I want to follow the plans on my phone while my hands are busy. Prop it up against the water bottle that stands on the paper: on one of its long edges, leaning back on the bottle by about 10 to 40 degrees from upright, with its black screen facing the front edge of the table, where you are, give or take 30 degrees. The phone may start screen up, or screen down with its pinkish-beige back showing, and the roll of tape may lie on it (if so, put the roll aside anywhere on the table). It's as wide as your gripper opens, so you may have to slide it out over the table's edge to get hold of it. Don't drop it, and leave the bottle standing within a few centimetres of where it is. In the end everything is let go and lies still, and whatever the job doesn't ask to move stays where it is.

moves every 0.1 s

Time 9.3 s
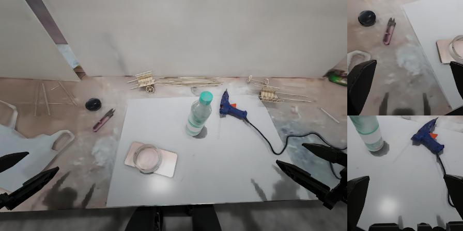C560 R566570265465560572591505541082e570566204 L432573261532560573593495464082e433571201

L505503502499502501489
L510506504497505502489
L514508505496507503494
L515509505496508504500
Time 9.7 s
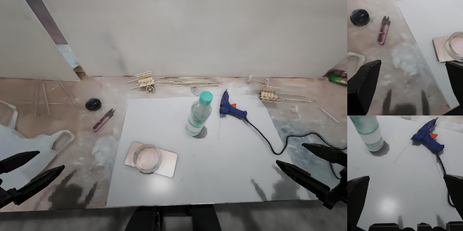C560 R566570265465560572591505541082e570566204 L435575262535563569591494459072e432570202

L514509505496508504500e493491499
L514509506496508504489e492489499
L517508505496509503489
L517508506496508503494
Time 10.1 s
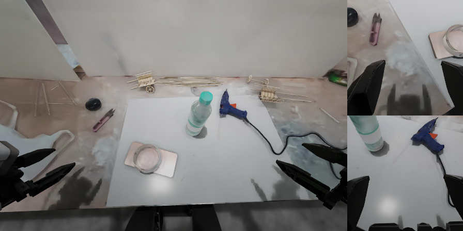C560 R566570265465560572591505541082e570566204 L439578264538568563587497452062e430568202

L516508505496508503500
L516509505495508503500
L515509504495507503489
L515509505496508504489e491491509
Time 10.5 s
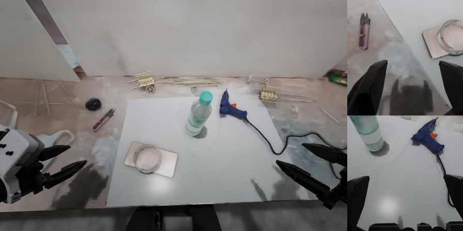C560 R566570265465560572591505541082e570566204 L444581266540572556583497444055e428567206

L515510504496508503494e491490508
L517509504496508503500
L516509505496507502500
L515509505495507503489
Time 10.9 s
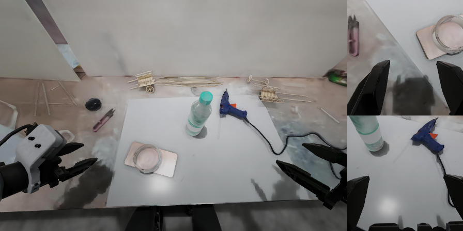C560 R566570265465560572591505541082e570566204 L449584268542576549578498437049e425564210

L515510503495508503489
L514510503495508504493e492489515
L514510503495507503500e492488515
L515509504495507503500
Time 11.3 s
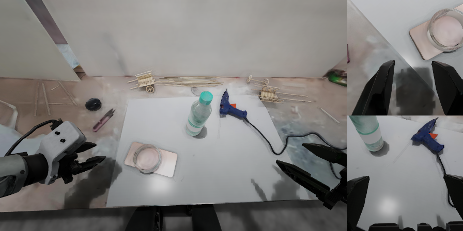C560 R566570265465560572591505541082e570566204 L454587270542581541572498430041e423562216

L516508505496507502500
L514509504495507504500
L514509503495508504500
L514509503495508505500e496487521
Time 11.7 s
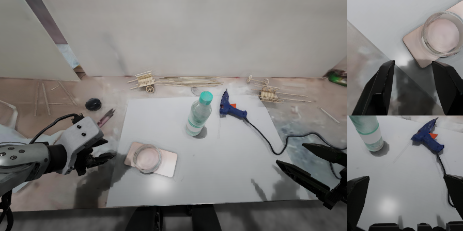C560 R566570265465560572591505541082e570566204 L459589272542584535565498424041e422561224

L512509502495507504500e496486517
L513508502496507503500
L515507504497507503500
L515507504497508505500
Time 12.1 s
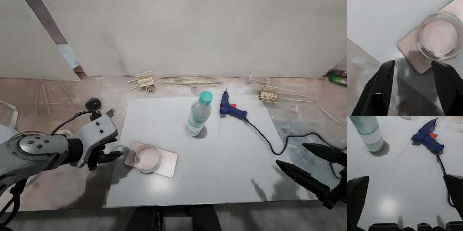C560 R566570265465560572591505541082e570566204 L464591274541587528558499418041e422558231

L513509503495507506500e503491525
L511510501495506505500e502489519
L510509500495506504500
L512508501496506503500
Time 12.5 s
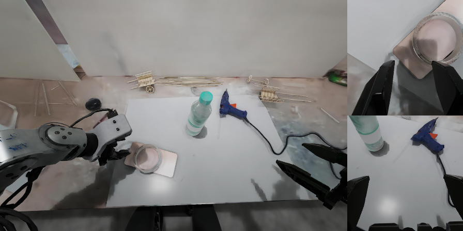C560 R566570265465560572591505541082e570566204 L468594275539590521551498414041e423555239

L510507503497505503500
L508507504498504504500
L506505505499504504500e504492514
L506503506499504503500e504489513
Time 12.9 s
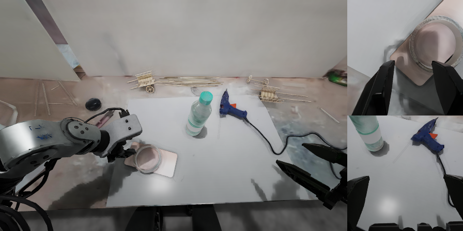C560 R566570265465560572591505541082e570566204 L471596276536592516546498411041e426556245

L505503503499503502500
L507504502499503501500
L506503503
L505502505501502501500e502491507
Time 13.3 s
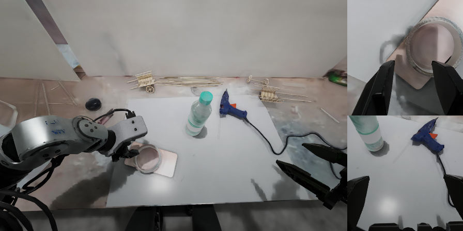C560 R566570265465560572591505541082e570566204 L473598276534593512542496409041e427554247

L503501506e501489507
L505501504500502501500
L505502502
L504500504
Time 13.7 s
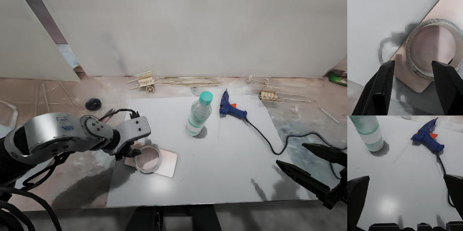C560 R566570265465560572591505541082e570566204 L474600276534594510540496409041e427552249

L503499505501501501500
L503499506e501491505
L503499506e501490505
L503500504501501500500
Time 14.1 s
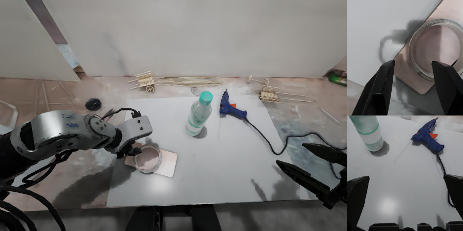C560 R566570265465560572591505541082e570566204 L474601277532594511540497408041e428551251

L505500502
L505499505
L504498506502502500500
L504498507
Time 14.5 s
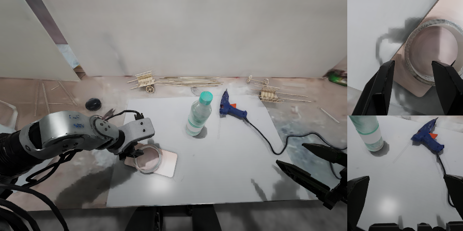C560 R566570265465560572591505541082e570566204 L475602276531595509538496408041e429551252

L504498507
L504498506e502493505
L503496506e501492504
L502496504
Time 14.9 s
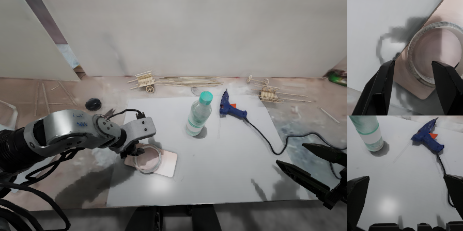C560 R566570265465560572591505541082e570566204 L476603277531595509538497407041e429550252

L502497503
L502495504
L501495504
L501496504
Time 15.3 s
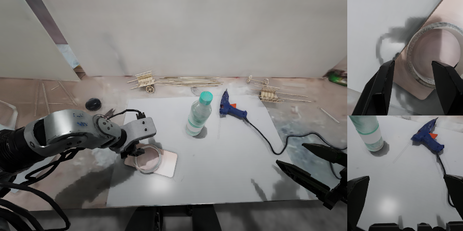C560 R566570265465560572591505541082e570566204 L476602277531595509538497407041e429550253

L501497503
L501497503
L501498502
hold
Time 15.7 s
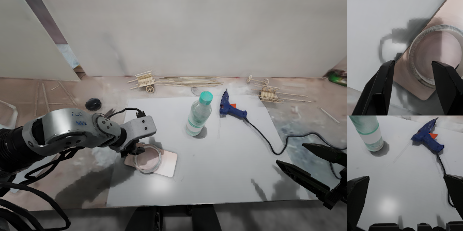C560 R566570265465560572591505541082e570566204 L476602278532594511538498407041e429550253

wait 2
L501504500
L502506501
L502508502
L501509502
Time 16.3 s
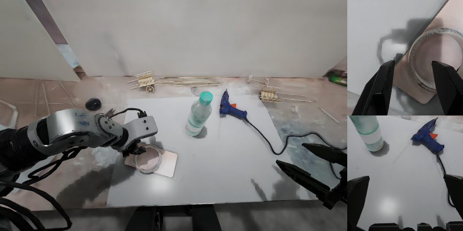C560 R566570265465560572591505541082e570566204 L477603279532594511538498407041e430551253

L501509501
L500508500499501501494
L500508499499501501494
L499508499
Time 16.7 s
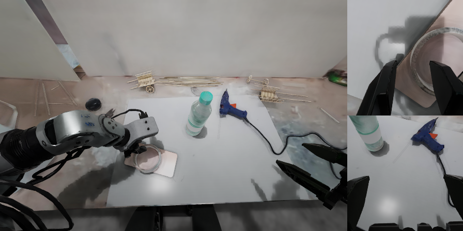C560 R566570265465560572591505541082e570566204 L477605279532594510538497407036e430552253

L500507499
L500506499
L500506499
L500505499
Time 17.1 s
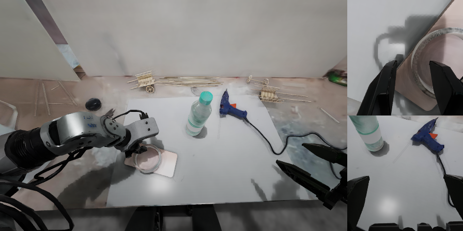C560 R566570265465560572591505541082e570566204 L477606279531594510538498407035e430552253

L500505498
L500505498
L500506498
L500507499
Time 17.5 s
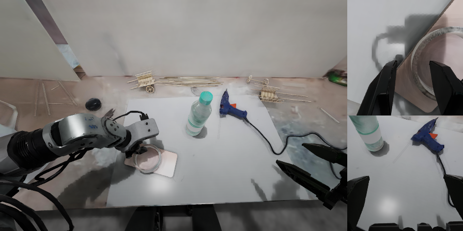C560 R566570265465560572591505541082e570566204 L477608279532594510538497407035e430553253

L500506499
L500506499
L500506498
L500506498
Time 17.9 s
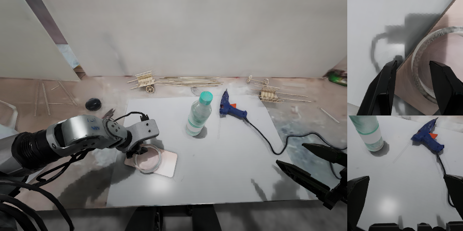C560 R566570265465560572591505541082e570566204 L477609279531594510538497407035e431553253

L500504498500500500464
L500503498500500500464
L500502498500500500478
L500502498500501500494
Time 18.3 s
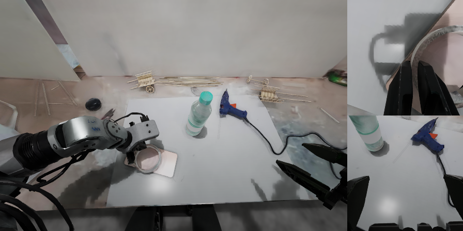C560 R566570265465560572591505541082e570566204 L477610279531594510538497407007e431554253

L500501499500501500494
L500501499500501500494
hold
hold
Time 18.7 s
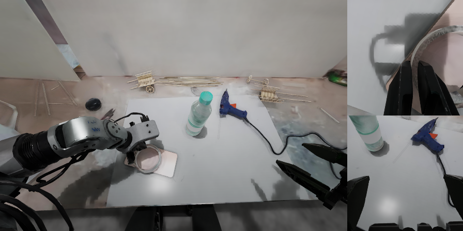C560 R566570265465560572591505541082e570566204 L477610279532594510537497407007e430554253

hold
hold
L498488499
L496474499
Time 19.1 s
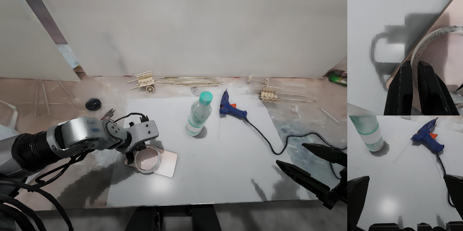C560 R566570265465560572591505541082e570566204 L476608279531595510537498407007e430553252

L491475500500503500494
L489484500500505499494
L485494500500506499494
L485496501501506499494
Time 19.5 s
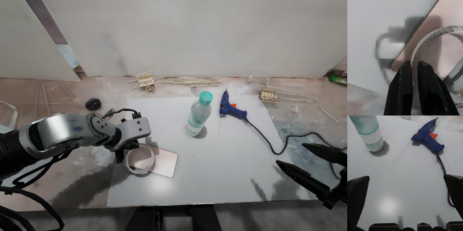C560 R566570265465560572591505541082e570566204 L471603278532595508533496406007e427548250

L486495502501506500494
L488496502501505500494
L487497501501505500494
L485498502502505499494
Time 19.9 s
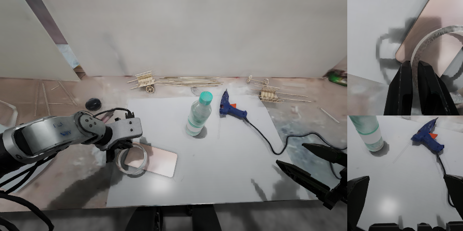C560 R566570265465560572591505541082e570566204 L467603278532595506527497404007e424544246

L483499502501505499494
L484499502501506499494
L483499502501505500494
L482499502501505500494
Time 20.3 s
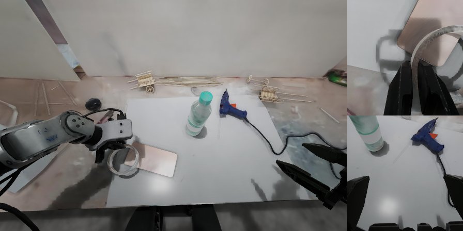C560 R566570265465560572591505541082e570566204 L461603277533594504521497402007e422542242

L482499502501505500494
L488499503501504500494
L488499502501504500494
L486500502501504500494
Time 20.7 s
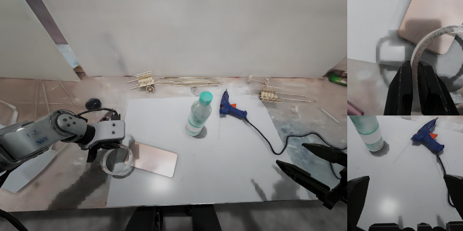C560 R566570265465560572591505541082e570566204 L457603277534594502515497401007e421541240

L482500502501504500494
L482499502501504500494
L481499502501504500494
L481499502501505500494
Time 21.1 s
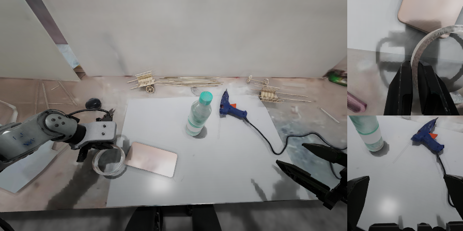C560 R566570265465560572591505541082e570566204 L451603277534594500509497400007e421540238

L481499502501505500494
L486499502501503501494
L485499501501503501494
L484500501500503501494
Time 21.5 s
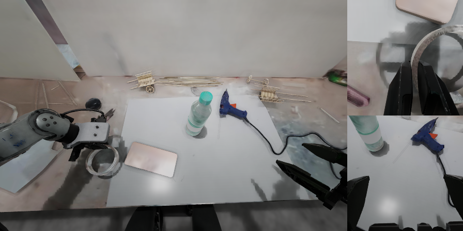C560 R566570265465560572591505541082e570566204 L446604277534594499504497400007e421539237

L480500501500504500494
L481500502501504500494
L483500501501504500494
L485500501501503500494
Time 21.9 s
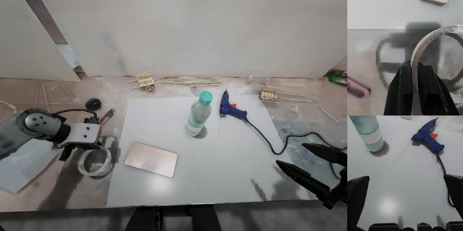C560 R566570265465560572591505541082e570566204 L441604277534594497498498400007e420540237

L485500501500502500494
L489500502
L493503502500501500494
L495505502
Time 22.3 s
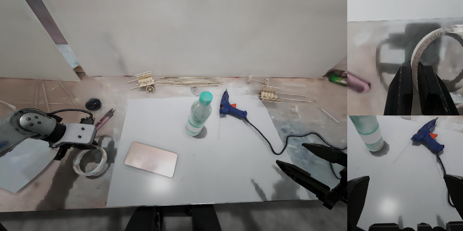C560 R566570265465560572591505541082e570566204 L438605277534594496495497400007e421540237

L495506501
L495506502
L495506502501500501494
L496505502
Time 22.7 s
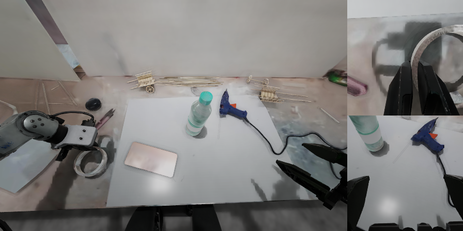C560 R566570265465560572591505541082e570566204 L437607277534594495494497400007e421542238

L495503502
L497503502
L497503502
L498503501
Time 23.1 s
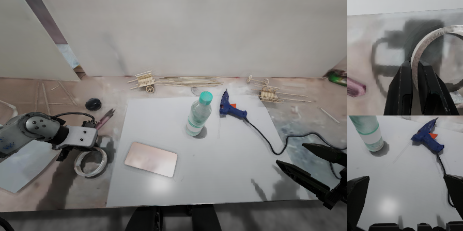C560 R566570265465560572591505541082e570566204 L437609277533594495493497400007e421543238

L498503502e500506498
L498503502e500507498
L498501505
L497498508503498500494
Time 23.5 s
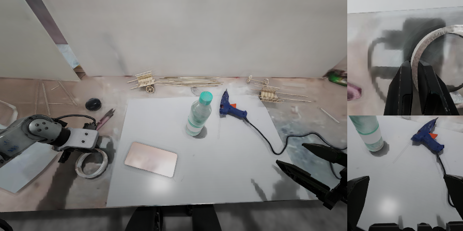C560 R566570265465560572591505541082e570566204 L437611276533594494493496400007e421545238

L498501505
L498502504
L498502504
L498502503
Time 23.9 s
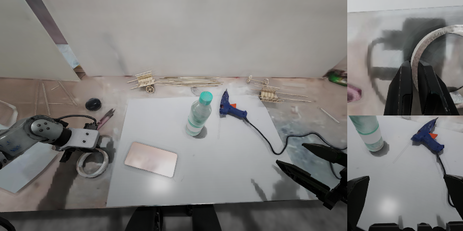C560 R566570265465560572591505541082e570566204 L437612276534594495494497400007e421546238

L498502502
L498502502
L498501502501499500522
L498500502501499500522
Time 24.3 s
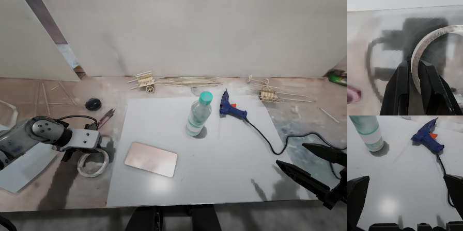C560 R566570265465560572591505541082e570566204 L437612276534594495493497400018e421546238

L498500502500499500517
L498499502
L497499502
L498498502
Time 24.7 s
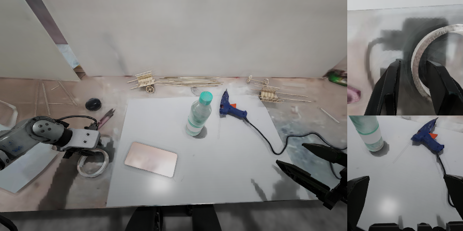C560 R566570265465560572591505541082e570566204 L436613277534594495494497400027e421546238

L498499502
L500499502
hold
hold
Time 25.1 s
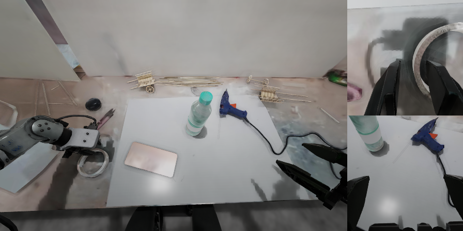C560 R566570265465560572591505541082e570566204 L436612277534594496494498400027e421546238

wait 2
L500486500
L501472500
L507470500501505500505
L513478500501510500505
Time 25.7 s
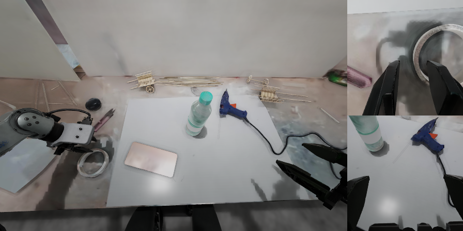C560 R566570265465560572591505541082e570566204 L436605278533594496492498400030e420542237

L517490500501515501509
L515497500501517503507
L515501500501516503500
L515502500501516502508
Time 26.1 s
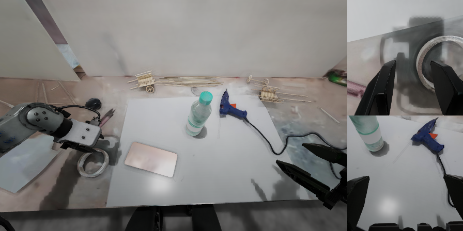C560 R566570265465560572591505541082e570566204 L441603278530595492475499403039e421543239

L516502500501517502507
L516502500501516502500
L516502500501516502508
L515502500501517503507
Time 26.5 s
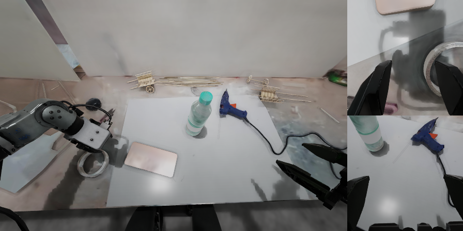C560 R566570265465560572591505541082e570566204 L447603279526596488458500409049e422545242

L515503500501517502500
L515503499501517503508
L516503499501517503508
L515502499501516503500
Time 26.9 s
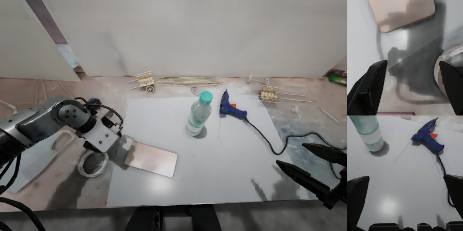C560 R566570265465560572591505541082e570566204 L452604280521597485442500419058e424547245

L515503499501516502507
L515503499501517502507
L515502500501517502500
L515502500501517503508
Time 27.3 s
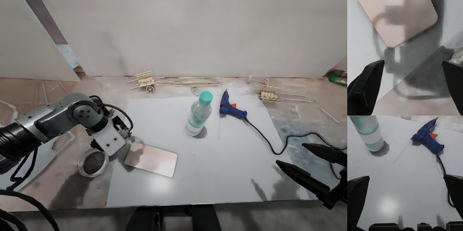C560 R566570265465560572591505541082e570566204 L457604280516597483427500431066e426549249

L515502500501517503507
L514503500501516502500
L514502501502516502500
L514501501502517502500e510497513
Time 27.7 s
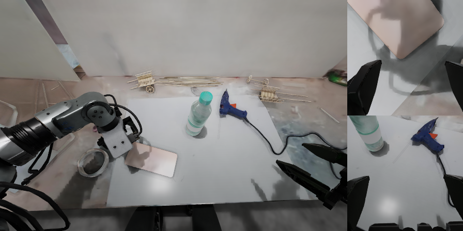C560 R566570265465560572591505541082e570566204 L462605281510598483416499446071e430550253

L514501501502516502500e510494513
L514502499501516501500
L515503498501517501500
L514501500501516501500
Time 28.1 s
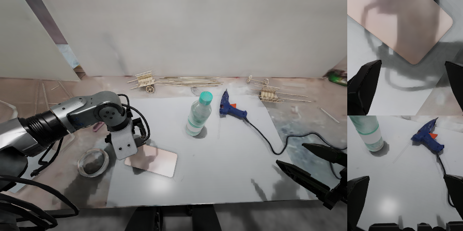C560 R566570265465560572591505541082e570566204 L467605282506598484407499463071e433549257

L514500501502517501500
L515500501502517501500
L514499501503516501500e512493511
L514499501503516501500e512491511
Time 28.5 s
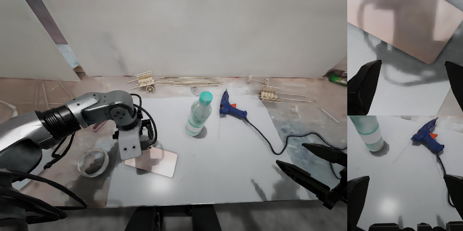C560 R566570265465560572591505541082e570566204 L472604283502599486402499480071e437549261

L512501499502515501500
L513503498500515501500
L509501500501511501500
L509500501502510501500
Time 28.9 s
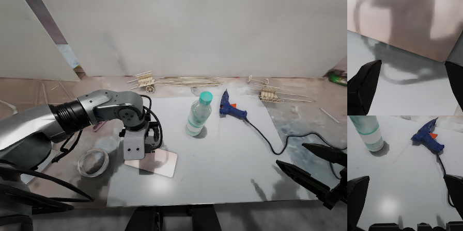C560 R566570265465560572591505541082e570566204 L476604283500599487400499495071e441548264

L508500501502510500500
L510500501502511500500e511492508
L509500501501510500500e511491507
L508501500501509501500
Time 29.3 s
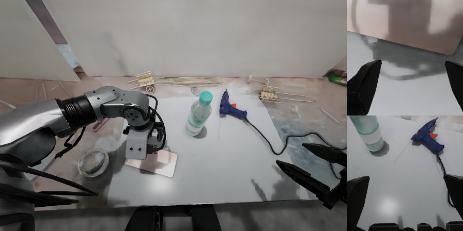C560 R566570265465560572591505541082e570566204 L479604284498599490400499505071e444546266

L506503497500507501500
L505502500501506501500
L505502501501506500500
L506502501501506500500
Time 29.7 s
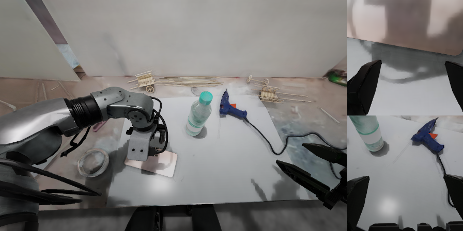C560 R566570265465560572591505541082e570566204 L480605284497599490401499511071e445547266

L505502501501505500500
L505502500501505500500
L505501500501505500500
L505501500501505500500
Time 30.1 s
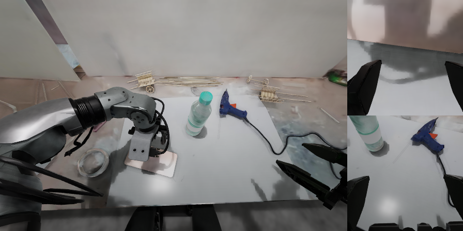C560 R566570265465560572591505541082e570566204 L482606284497600491401499515071e447547267

L505502500501504500500
L504502501501504500500
L504502501501504500500e506496503
L505502500500505500500
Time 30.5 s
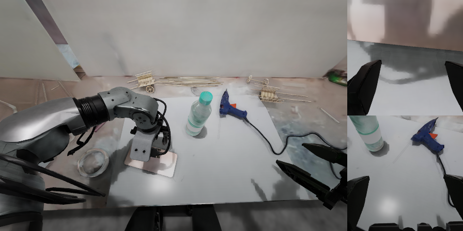C560 R566570265465560572591505541082e570566204 L483606284498600492402499519071e448547268

L504502500500505501500
L504503499500504501500
L504502500501504501500
L503501501501504500500
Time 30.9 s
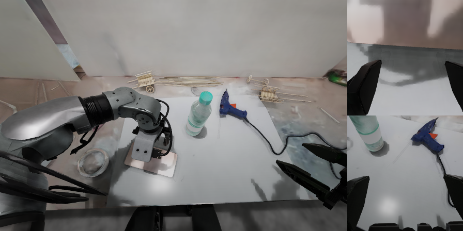C560 R566570265465560572591505541082e570566204 L484607284497600492402499522071e450547268

L502500501
hold
L502499500
L502499500
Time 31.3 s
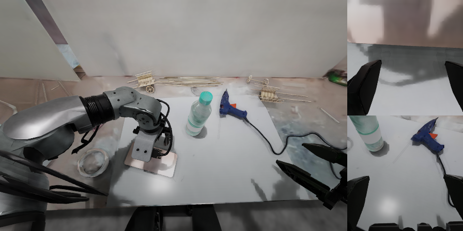C560 R566570265465560572591505541082e570566204 L484607284497600492403499523071e450547268

hold
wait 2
L501501500
L501502500
L501503500
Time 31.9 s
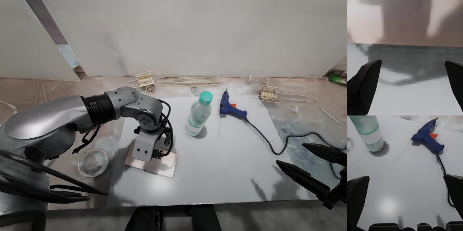C560 R566570265465560572591505541082e570566204 L485608284497600493403499525071e451547268

L500504500
L501505500
L501506499500501500500
L500506499
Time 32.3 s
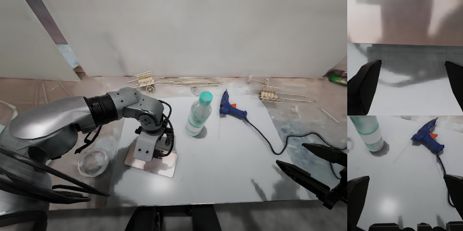C560 R566570265465560572591505541082e570566204 L485609285497600493403499525071e451547269

L499505499
L500505499
L500506499
L500506499
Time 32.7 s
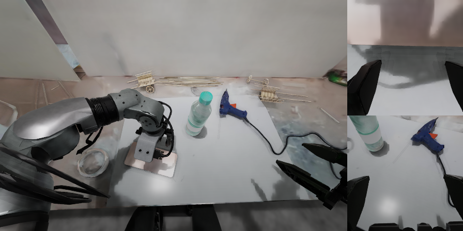C560 R566570265465560572591505541082e570566204 L486610285497600494403499526071e452548269

L499505499
L499505499
L499505499
L499505499
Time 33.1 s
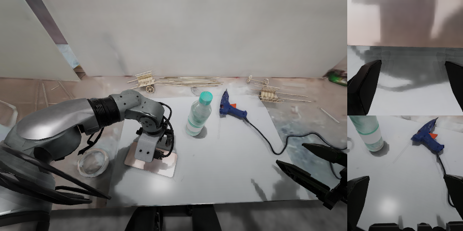C560 R566570265465560572591505541082e570566204 L486611285497600494403499526071e452549269

L499505499
L499506498
L499505498
L499505499
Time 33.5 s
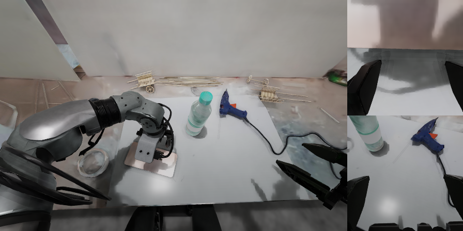C560 R566570265465560572591505541082e570566204 L486612285497600494403499526071e452549269

L499505499
L499506499
L499505499
L499505499
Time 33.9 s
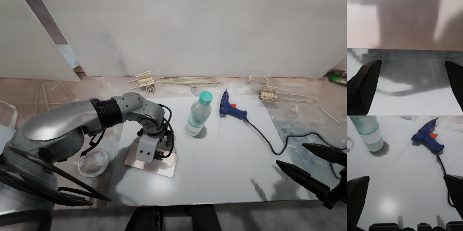C560 R566570265465560572591505541082e570566204 L486613285497600494403499526071e453550269

L499505498
L499505498
L499505498
L499505499
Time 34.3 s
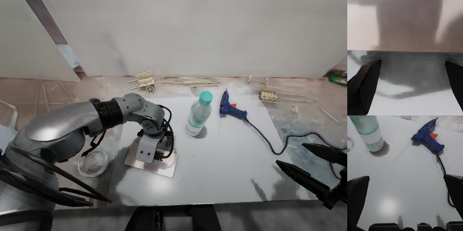C560 R566570265465560572591505541082e570566204 L486614285497600494403499526071e453551268

L499506499
L500500500
hold
hold
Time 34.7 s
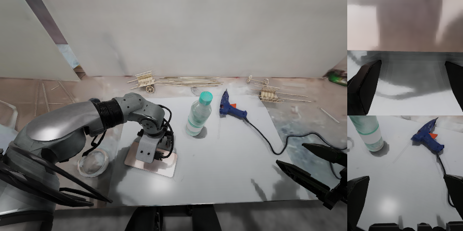C560 R566570265465560572591505541082e570566204 L486614285497600493404499526071e453551268

hold
L499499495
L498499490
L496499485499496500500
L495500483499492500500
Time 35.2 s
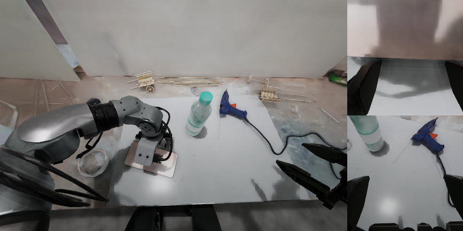C560 R566570265465560572591505541082e570566204 L484614282496600493403498523071e450551267

L495500483499490499500
L496500481499489499500
L496500481499489499500
L496500481499489499500
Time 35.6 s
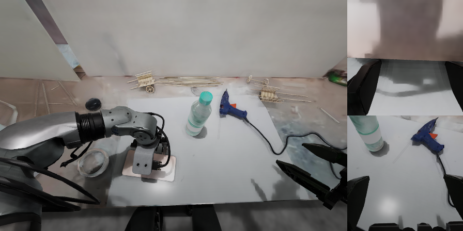C560 R566570265465560572591505541082e570566204 L482614277497600493400498509071e444551265

L498500485500492499500
L498500485500491499500
L498500483499490499500
L497500482499489500500
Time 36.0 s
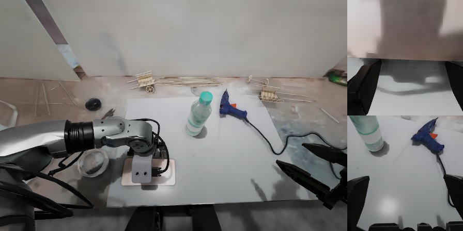C560 R566570265465560572591505541082e570566204 L480614272498600493400498497071e440552262

L499500485499492500500
L499500484499491499500
L498500483499490499500
L498500482499490499500
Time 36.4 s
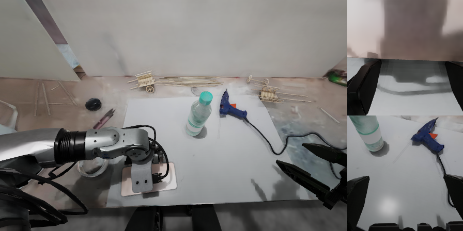C560 R566570265465560572591505541082e570566204 L479614267500600491401498486071e437553259

L500500485500492499500
L500500487500492499500
L500500487500493500500
L500500488499493500500
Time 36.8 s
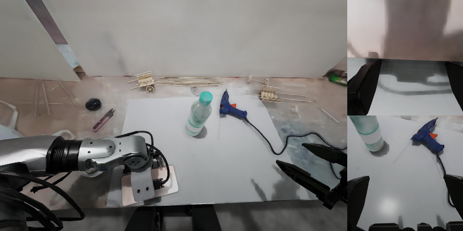C560 R566570265465560572591505541082e570566204 L479614263501600491403499476071e435554257

L500500488499494500500
L499500489499494499500
L500500489500495499500
L500500491500496499500
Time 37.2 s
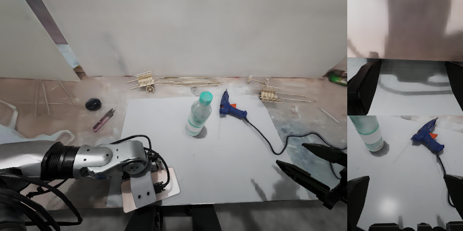C560 R566570265465560572591505541082e570566204 L479614260502600491405499469071e434555256

L501500492500497500500
L500501492499497500500
L500501491
L501501491499498499500
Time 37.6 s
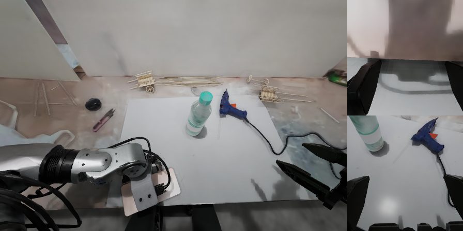C560 R566570265465560572591505541082e570566204 L479614258502600491406499465071e434556256

L500501491499498499500
L500501491499498500500
L500501491499498500500e500499501
L500501492499498500500e500499501
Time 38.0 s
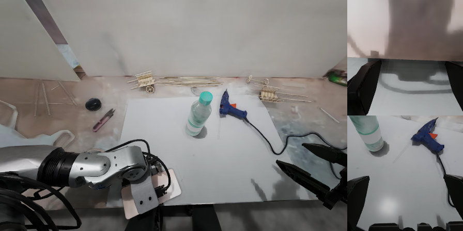C560 R566570265465560572591505541082e570566204 L479614257502600491408499462071e434556255

L500501491498498500500
L500501490498498499500
L501501490498498499500
L501501490498498499500
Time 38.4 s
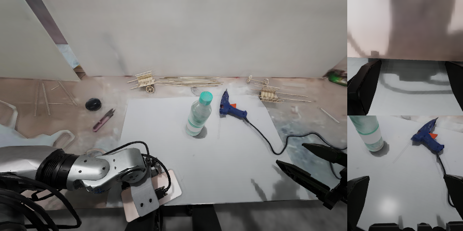C560 R566570265465560572591505541082e570566204 L479614256503600491409499459071e434556255

L500501491
L501501490498498500500
L501501492
L501501494
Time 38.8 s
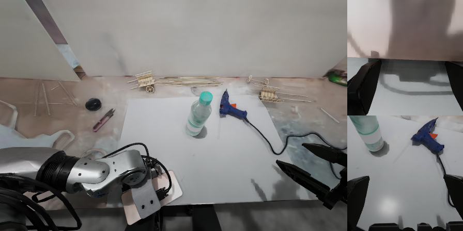C560 R566570265465560572591505541082e570566204 L479614255503599490410498456071e434557255

L500501495
L500501495
L500501495
L500500495
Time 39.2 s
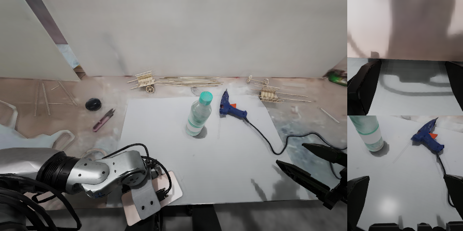C560 R566570265465560572591505541082e570566204 L479614254503599490410498456071e434557255

L500500497
hold
hold
hold
L498492503
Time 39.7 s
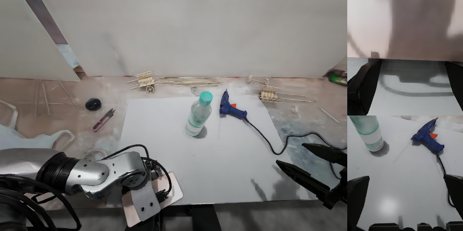C560 R566570265465560572591505541082e570566204 L479614253503599489410498457071e433556254

L497484507
L496479507503499496500
L495478503505499492500
L493484499508499487490
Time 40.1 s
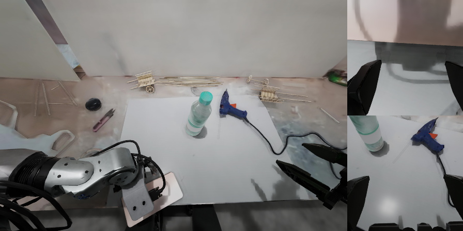C560 R566570265465560572591505541082e570566204 L476608255507600493411503455069e429551251

L493489495509499484490
L496494496508500487493
L497494497509501486490
L496495497510501484490
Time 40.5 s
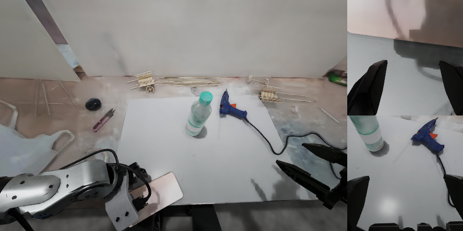C560 R566570265465560572591505541082e570566204 L473606253522597503414521454055e422543240

L492497496508500487494
L496496494508501486490
L494496493509500484491
L491498494507499488495
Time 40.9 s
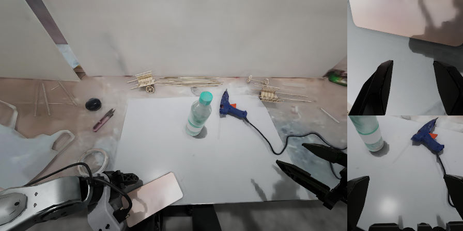C560 R566570265465560572591505541082e570566204 L469605252538592514420540456044e420534229

L495499491507500488500
L497499489508499486500
L494500488507498489500
L496499487507499489500
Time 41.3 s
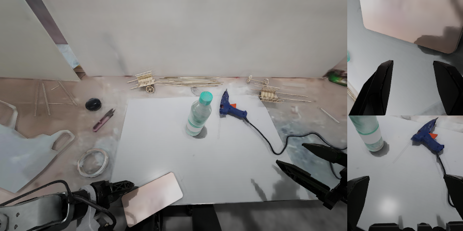C560 R566570265465560572591505541082e570566204 L468605248551583522427555460044e421529225

L498499487507498488500
L496501485507498488500
L496501484508498488495
L495501483508498488495
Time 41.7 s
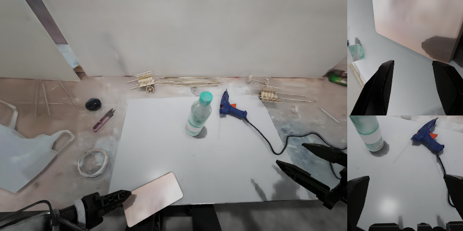C560 R566570265465560572591505541082e570566204 L468604243563572530438569464041e421529224

L495500484508498489500
L495501484508498489500
L495502483508497488500
L495503483507498489500
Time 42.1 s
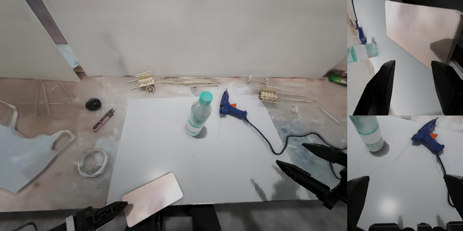C560 R566570265465560572591505541082e570566204 L468604239572557539451582470040e419535225

L494506485507498490500
L493508486507498491500
L493510487506498491500
L492509490504498494500
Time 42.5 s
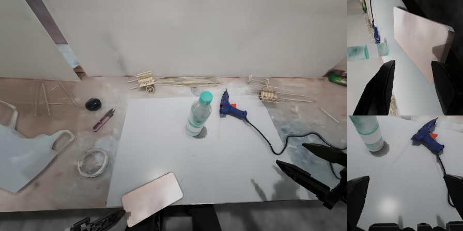C560 R566570265465560572591505541082e570566204 L468606235579543544463590478040e419544226

L493509491503498495500
L493509491503498496500
L494510490502499496500e501516492
L494509492503499496500e502514492
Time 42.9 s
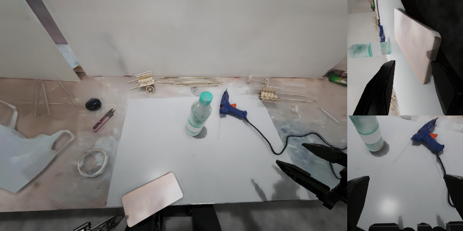C560 R566570265465560572591505541082e570566204 L467609233581535548470594481039e419551225

L495507494503499496500
L496507496503499496500
L495506494
L495506493501500498500
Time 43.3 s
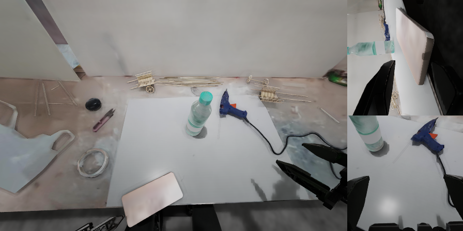C560 R566570265465560572591505541082e570566204 L467611233582528550476596485039e420555223

L496505492501500498500
L496506492500500498500
L496505493500499498500
L496505493
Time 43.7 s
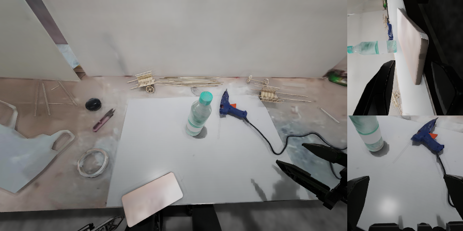C560 R566570265465560572591505541082e570566204 L467612232583524551480597488039e421558223

L497505492500500498500
L496504492
L497505492500500498500
L496504492
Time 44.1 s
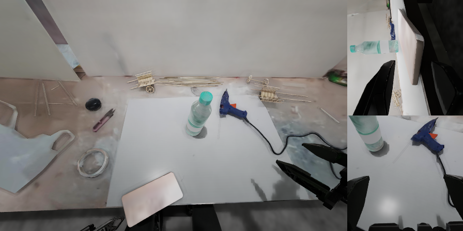C560 R566570265465560572591505541082e570566204 L467613231583520552483598490039e422561222

L497505492499500498500
L496504492500500498500
L497505492e503505490
L496505492500500498500e502504489
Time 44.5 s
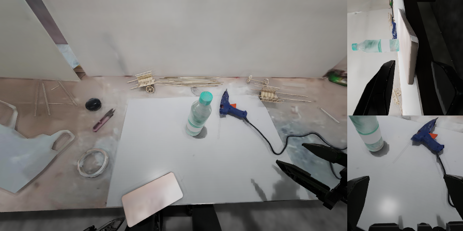C560 R566570265465560572591505541082e570566204 L466614230583517553486599491039e423563220

L498503494
L499502496
L498501495
L499501493
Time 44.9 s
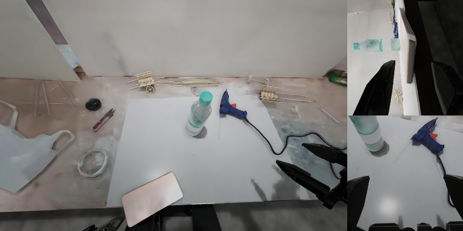C560 R566570265465560572591505541082e570566204 L466615231583515553487599493039e423564219

L499500493
L499501493
L499500494
L499501496
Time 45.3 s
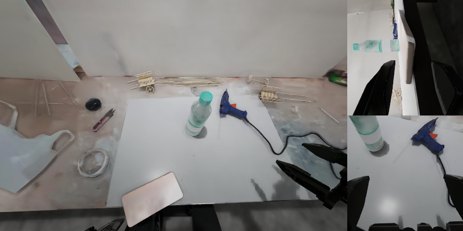C560 R566570265465560572591505541082e570566204 L466615230583516553487599492039e423564219

L499500498
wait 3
L504500501501499499500
L509500503502499497500
L512500505503498496500
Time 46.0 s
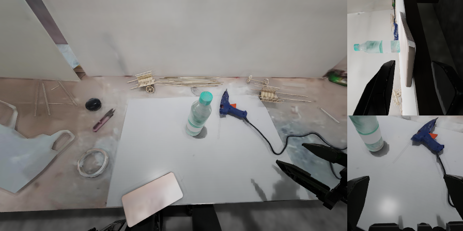C560 R566570265465560572591505541082e570566204 L468615229584514553489599492039e424564218

L512500506503498496500
L510500506503498496500
L509500506503498497491
L508500507503499497491
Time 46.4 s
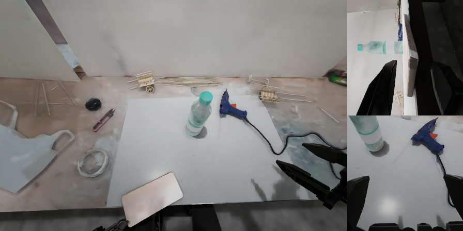C560 R566570265465560572591505541082e570566204 L471615230583509554493600494034e425567218

L507500507502499498495
L507500507502499498500e502503493
L507500506502498498500e502502492
L508499506503499497500
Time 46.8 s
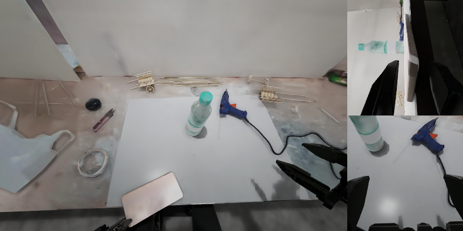C560 R566570265465560572591505541082e570566204 L473615231583506556495600496031e426568216

L507500507503499498500
L505500505
L504500505501499499493
L504499505501500498493
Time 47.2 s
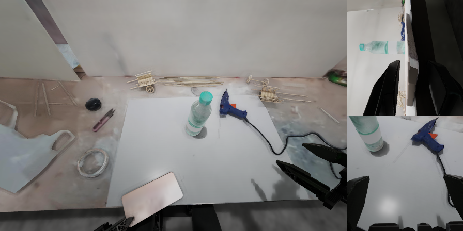C560 R566570265465560572591505541082e570566204 L474615232583505556496600497027e427568216

L505499505
L506499505
L505499505502499499500e502501495
L505499505e502501494
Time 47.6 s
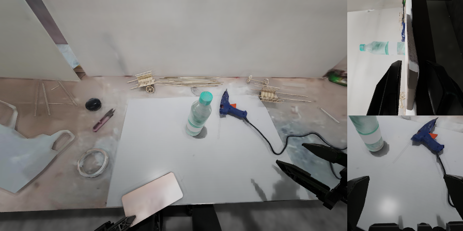C560 R566570265465560572591505541082e570566204 L475615233583504556497600497025e427569216

L506498506
L505499506502499498500
L505499505
L505499505
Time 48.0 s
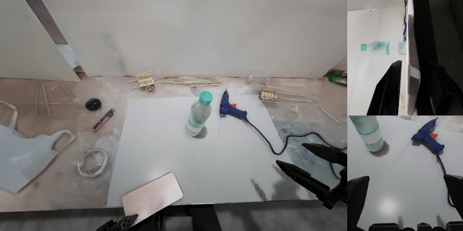C560 R566570265465560572591505541082e570566204 L477615233582502556498600498025e427569215

L504499505
L504499505501499499475
L503498504501499498475
L502500504501499499488
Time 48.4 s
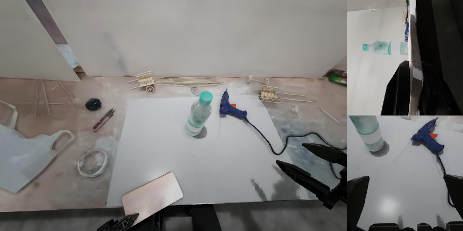C560 R566570265465560572591505541082e570566204 L477614234582501557500600499010e427569215

L502501504500500500490
L502501504500500500490
L502501503500500500490
L501501502
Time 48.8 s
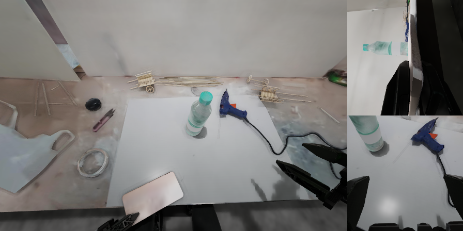C560 R566570265465560572591505541082e570566204 L477614234583500556500600499010e427569215

L501501502
L501501502
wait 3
L501488500499499500490
L501476499498500500490
L502467500495500498490
L506461501493501494490
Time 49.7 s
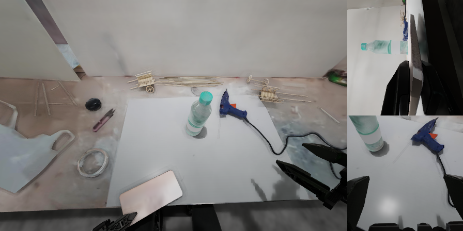C560 R566570265465560572591505541082e570566204 L477609235582506556497600493010e423563216

L512462504487502492490
L514465506483502491490
L514472509483502490490
L513479510484501491490
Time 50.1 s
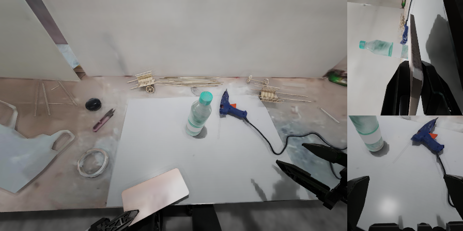C560 R566570265465560572591505541082e570566204 L480600237585512552502597475010e420554220

L511484511485501492490
L507488508490500494490
L507490509491500494490
L508492513490500494490
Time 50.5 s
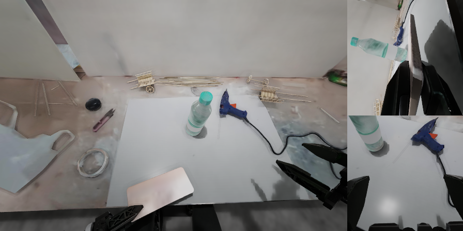C560 R566570265465560572591505541082e570566204 L483598239586516548506592460010e419551223

L508491517488500494490
L507492513490500494490
L507492513490500494490
L508492514490500494490
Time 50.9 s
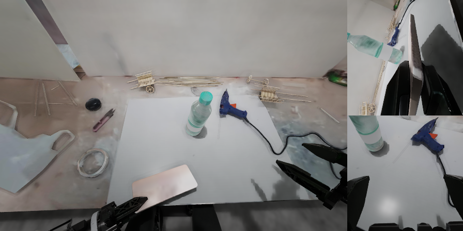C560 R566570265465560572591505541082e570566204 L485598243588519544508585448010e419550225

L509490517488500493490
L507491514491499494490
L507491514490499494490
L507491515490499495490
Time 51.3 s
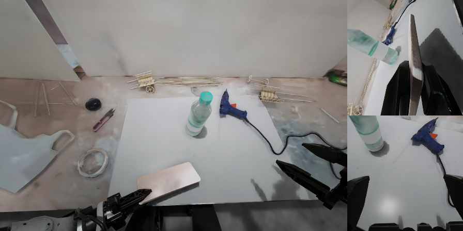C560 R566570265465560572591505541082e570566204 L488597247589522540510577437010e419550227

L509490518488500494490
L507491515491500494490
L507491515491499494490
L507492516490499494490
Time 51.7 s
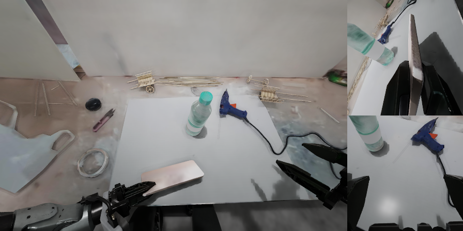C560 R566570265465560572591505541082e570566204 L490596250590524535511567427010e420550229

L509490520488499493490
L507491517491499494490
L507491517491499494490e501505501
L508492517490500494490e502506502
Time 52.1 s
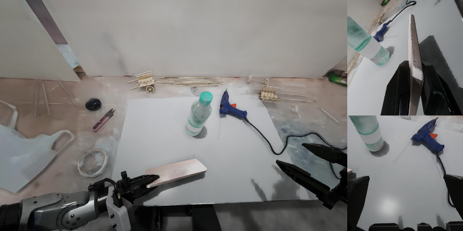C560 R566570265465560572591505541082e570566204 L492596254592526530512555417010e420551231

L510490521489500493490
L507490519493499495490
L507491518492499495490
L508493518491499495490
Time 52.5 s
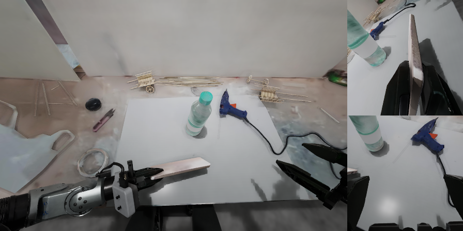C560 R566570265465560572591505541082e570566204 L495595258593526525512543411010e421554233

L510493522489499494490
L508493518491499494490
L507494518491499495490
L508494518490499495490
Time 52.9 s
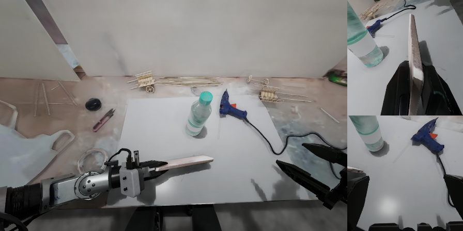C560 R566570265465560572591505541082e570566204 L498595262595526520512530405010e423556236

L510493521489499494490
L507495518491498495490
L507495519492498495490
L508494520491499495490
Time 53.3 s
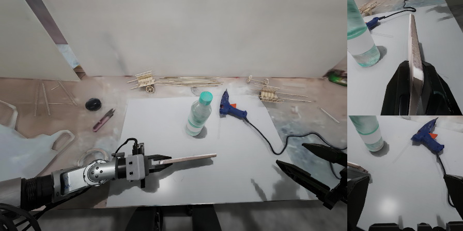C560 R566570265465560572591505541082e570566204 L500596266596524516512516402010e424559239

L510493522490499495490
L507494519492499496490
L507494519491499496490
L508494520491499495490
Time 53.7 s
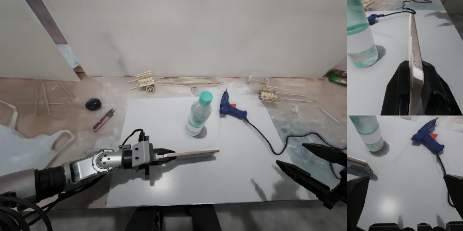C560 R566570265465560572591505541082e570566204 L503596269597523511511502401010e427561243

L509493522491499495490e509509508
L507493521492499495490e508508506
L506491522494498495490
L506490521495498496490
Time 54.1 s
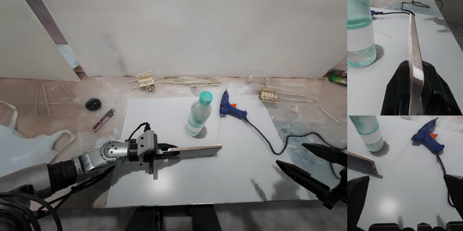C560 R566570265465560572591505541082e570566204 L505597273598521506509488401010e430564245

L507490520495498496490
L506490519496498496490
L506490518496498496490
L505489517497498496490
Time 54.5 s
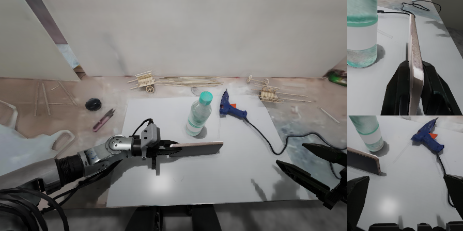C560 R566570265465560572591505541082e570566204 L507598275598520504508479403010e432565247

L505489516499498496490
L504489515499498496490
L504489516500498497490
L504488516500498497490
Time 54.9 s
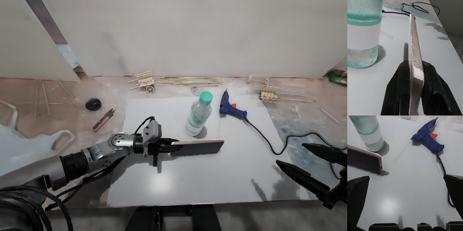C560 R566570265465560572591505541082e570566204 L508598277598519503508474404010e433566248

L504488515500498497490
L504488514500498496490
L504488514500498496490
L505488515500499497490
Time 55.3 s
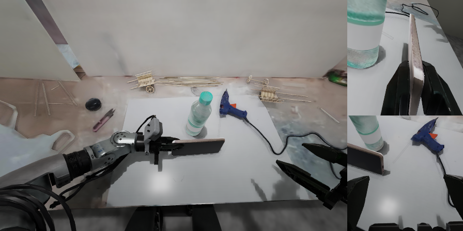C560 R566570265465560572591505541082e570566204 L509598278598518502507470405010e435566249

L504488515501498497490
L504488514501498497490
L504488514500498496490
L504488514500499496490
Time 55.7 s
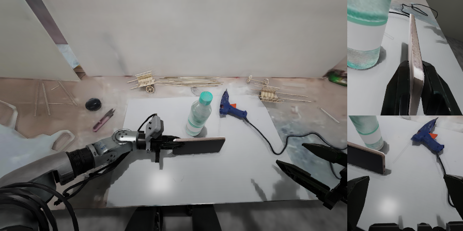C560 R566570265465560572591505541082e570566204 L510598279599517500506466406010e436567250

L504487515500498497490
L504487515501498497490
L504487514501498497490
L504487513502498497490
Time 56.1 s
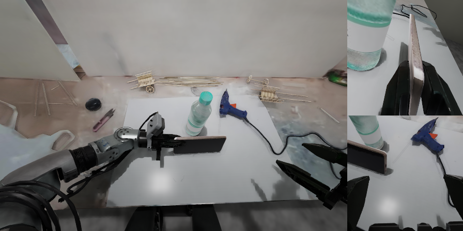C560 R566570265465560572591505541082e570566204 L510598280599517500506464407010e437567251

L502487512502498497490
L503487511503498497490
L503487511503498497490
L503487511504498497490
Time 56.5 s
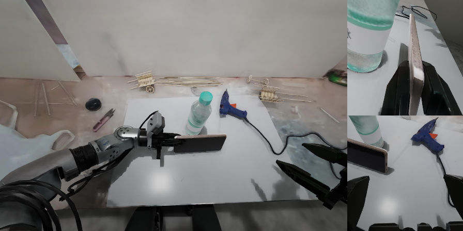C560 R566570265465560572591505541082e570566204 L510597281599516500506464407010e437567252

L502490509503498498490
L501494505
L501496503
L501497501
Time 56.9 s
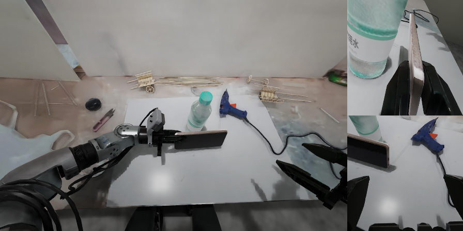C560 R566570265465560572591505541082e570566204 L511596283599515502507465406010e437566252

hold
hold
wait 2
L499501501
L499502502
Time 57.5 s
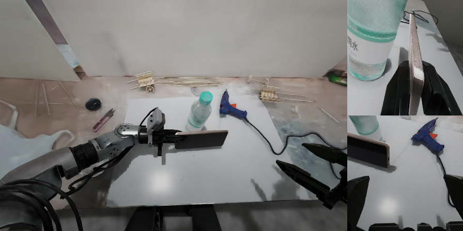C560 R566570265465560572591505541082e570566204 L511595283599514502507466406010e438566252

L499503503
L500504503
L500504503
L500503503
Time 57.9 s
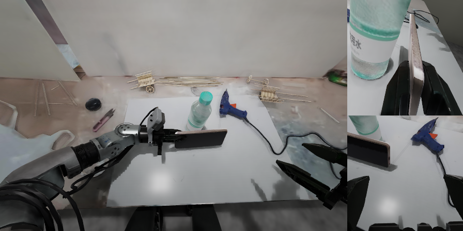C560 R566570265465560572591505541082e570566204 L511596284599514502507466406010e438567253

L500503503
L500503503
L500504503
L499504503
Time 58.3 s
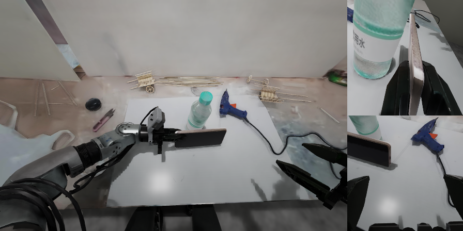C560 R566570265465560572591505541082e570566204 L511597285599514502507466406010e439567253

L500504503
L500503502
L500503501
L500504501
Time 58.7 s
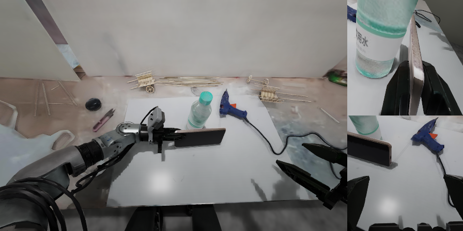C560 R566570265465560572591505541082e570566204 L511598286599514502507466406010e440568253

L500505500
L500506500
L499506499
L500507498
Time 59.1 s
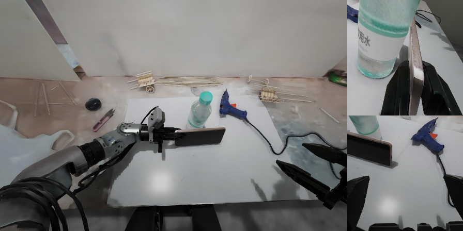C560 R566570265465560572591505541082e570566204 L511598286599514502507466406010e441569253

L499507498
L500507498
L500508498
L500508498
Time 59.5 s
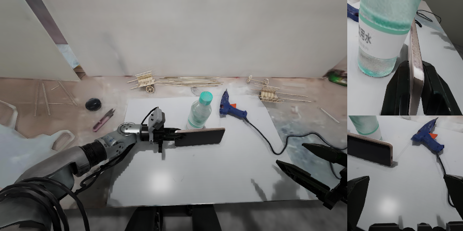C560 R566570265465560572591505541082e570566204 L511600287599513503507466406010e442569253

L499508498
L499508498
L500508497
L499510497
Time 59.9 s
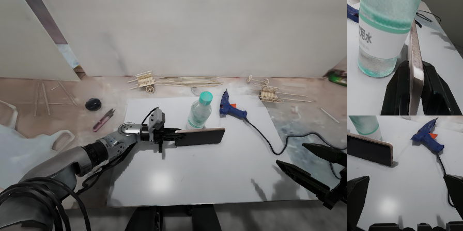C560 R566570265465560572591505541082e570566204 L511600287599512502506467406010e442570253

L500500500500500500490
hold
hold
hold
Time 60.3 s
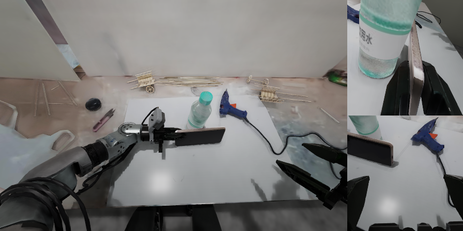C560 R566570265465560572591505541082e570566204 L511600287599512503506467406010e442570253

hold
L500502499
L500502499500500500523
L500501499500500500523
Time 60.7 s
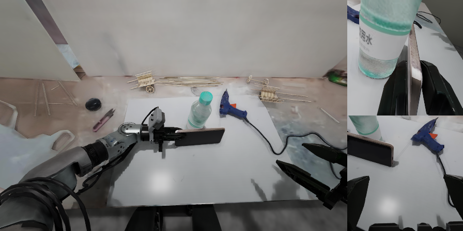C560 R566570265465560572591505541082e570566204 L511599287599512503506467406021e442570253

L500502499500500500518
L500503498
L499503499
L499503499
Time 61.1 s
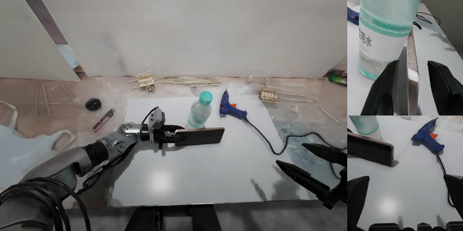C560 R566570265465560572591505541082e570566204 L511599287599511503506468406031e442570253

L499503499
L490495501
L481486503
L476478503
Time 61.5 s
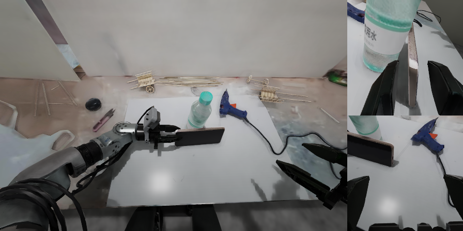C560 R566570265465560572591505541082e570566204 L506598287599513503507467406031e439568252

L478472503
L482464494
L484457486
L487451480
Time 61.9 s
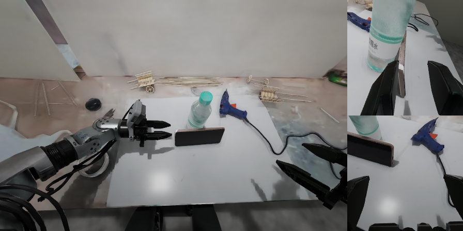C560 R566570265465560572591505541082e570566204 L498587285599514503508467406031e430560249

L490449478
L496465485
L501481492
L503493499
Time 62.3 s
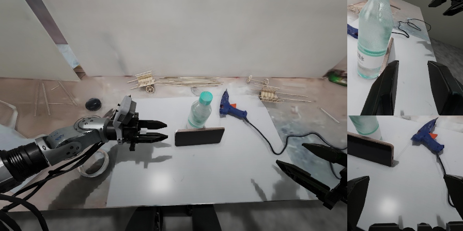C560 R566570265465560572591505541082e570566204 L497577280599512502506467406031e425552245

L500496501
L499497502
L499497502
L499498502
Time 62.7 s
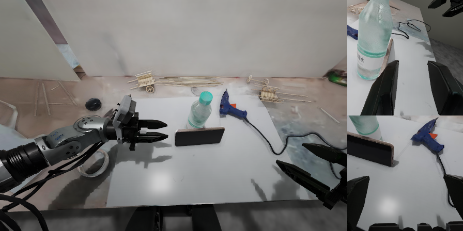C560 R566570265465560572591505541082e570566204 L497577280599512502506467406031e425552245

L500498501
hold
hold
hold
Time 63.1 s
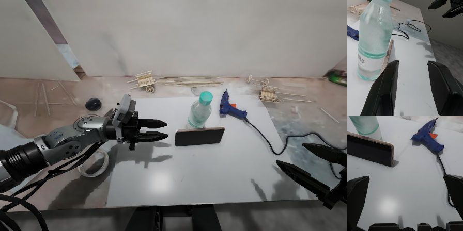C560 R566570265465560572591505541082e570566204 L497576280599512502506467406031e425552245

hold
hold
hold
hold
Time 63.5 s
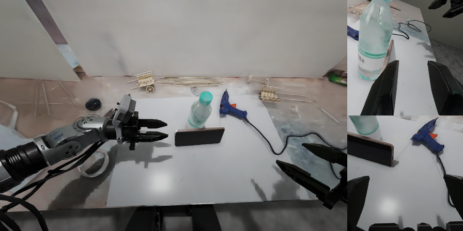C560 R566570265465560572591505541082e570566204 L497576280599512502506467406031e425552245

hold
hold
hold
hold
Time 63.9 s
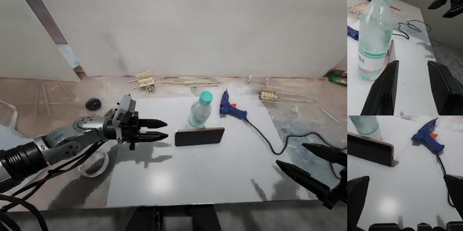C560 R566570265465560572591505541082e570566204 L497576280599512502506467406031e425552245

hold
hold
hold
hold
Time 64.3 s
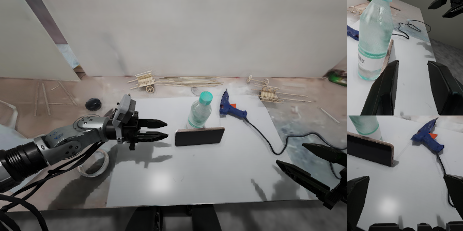C560 R566570265465560572591505541082e570566204 L497576280599512502506467406031e425552245

done
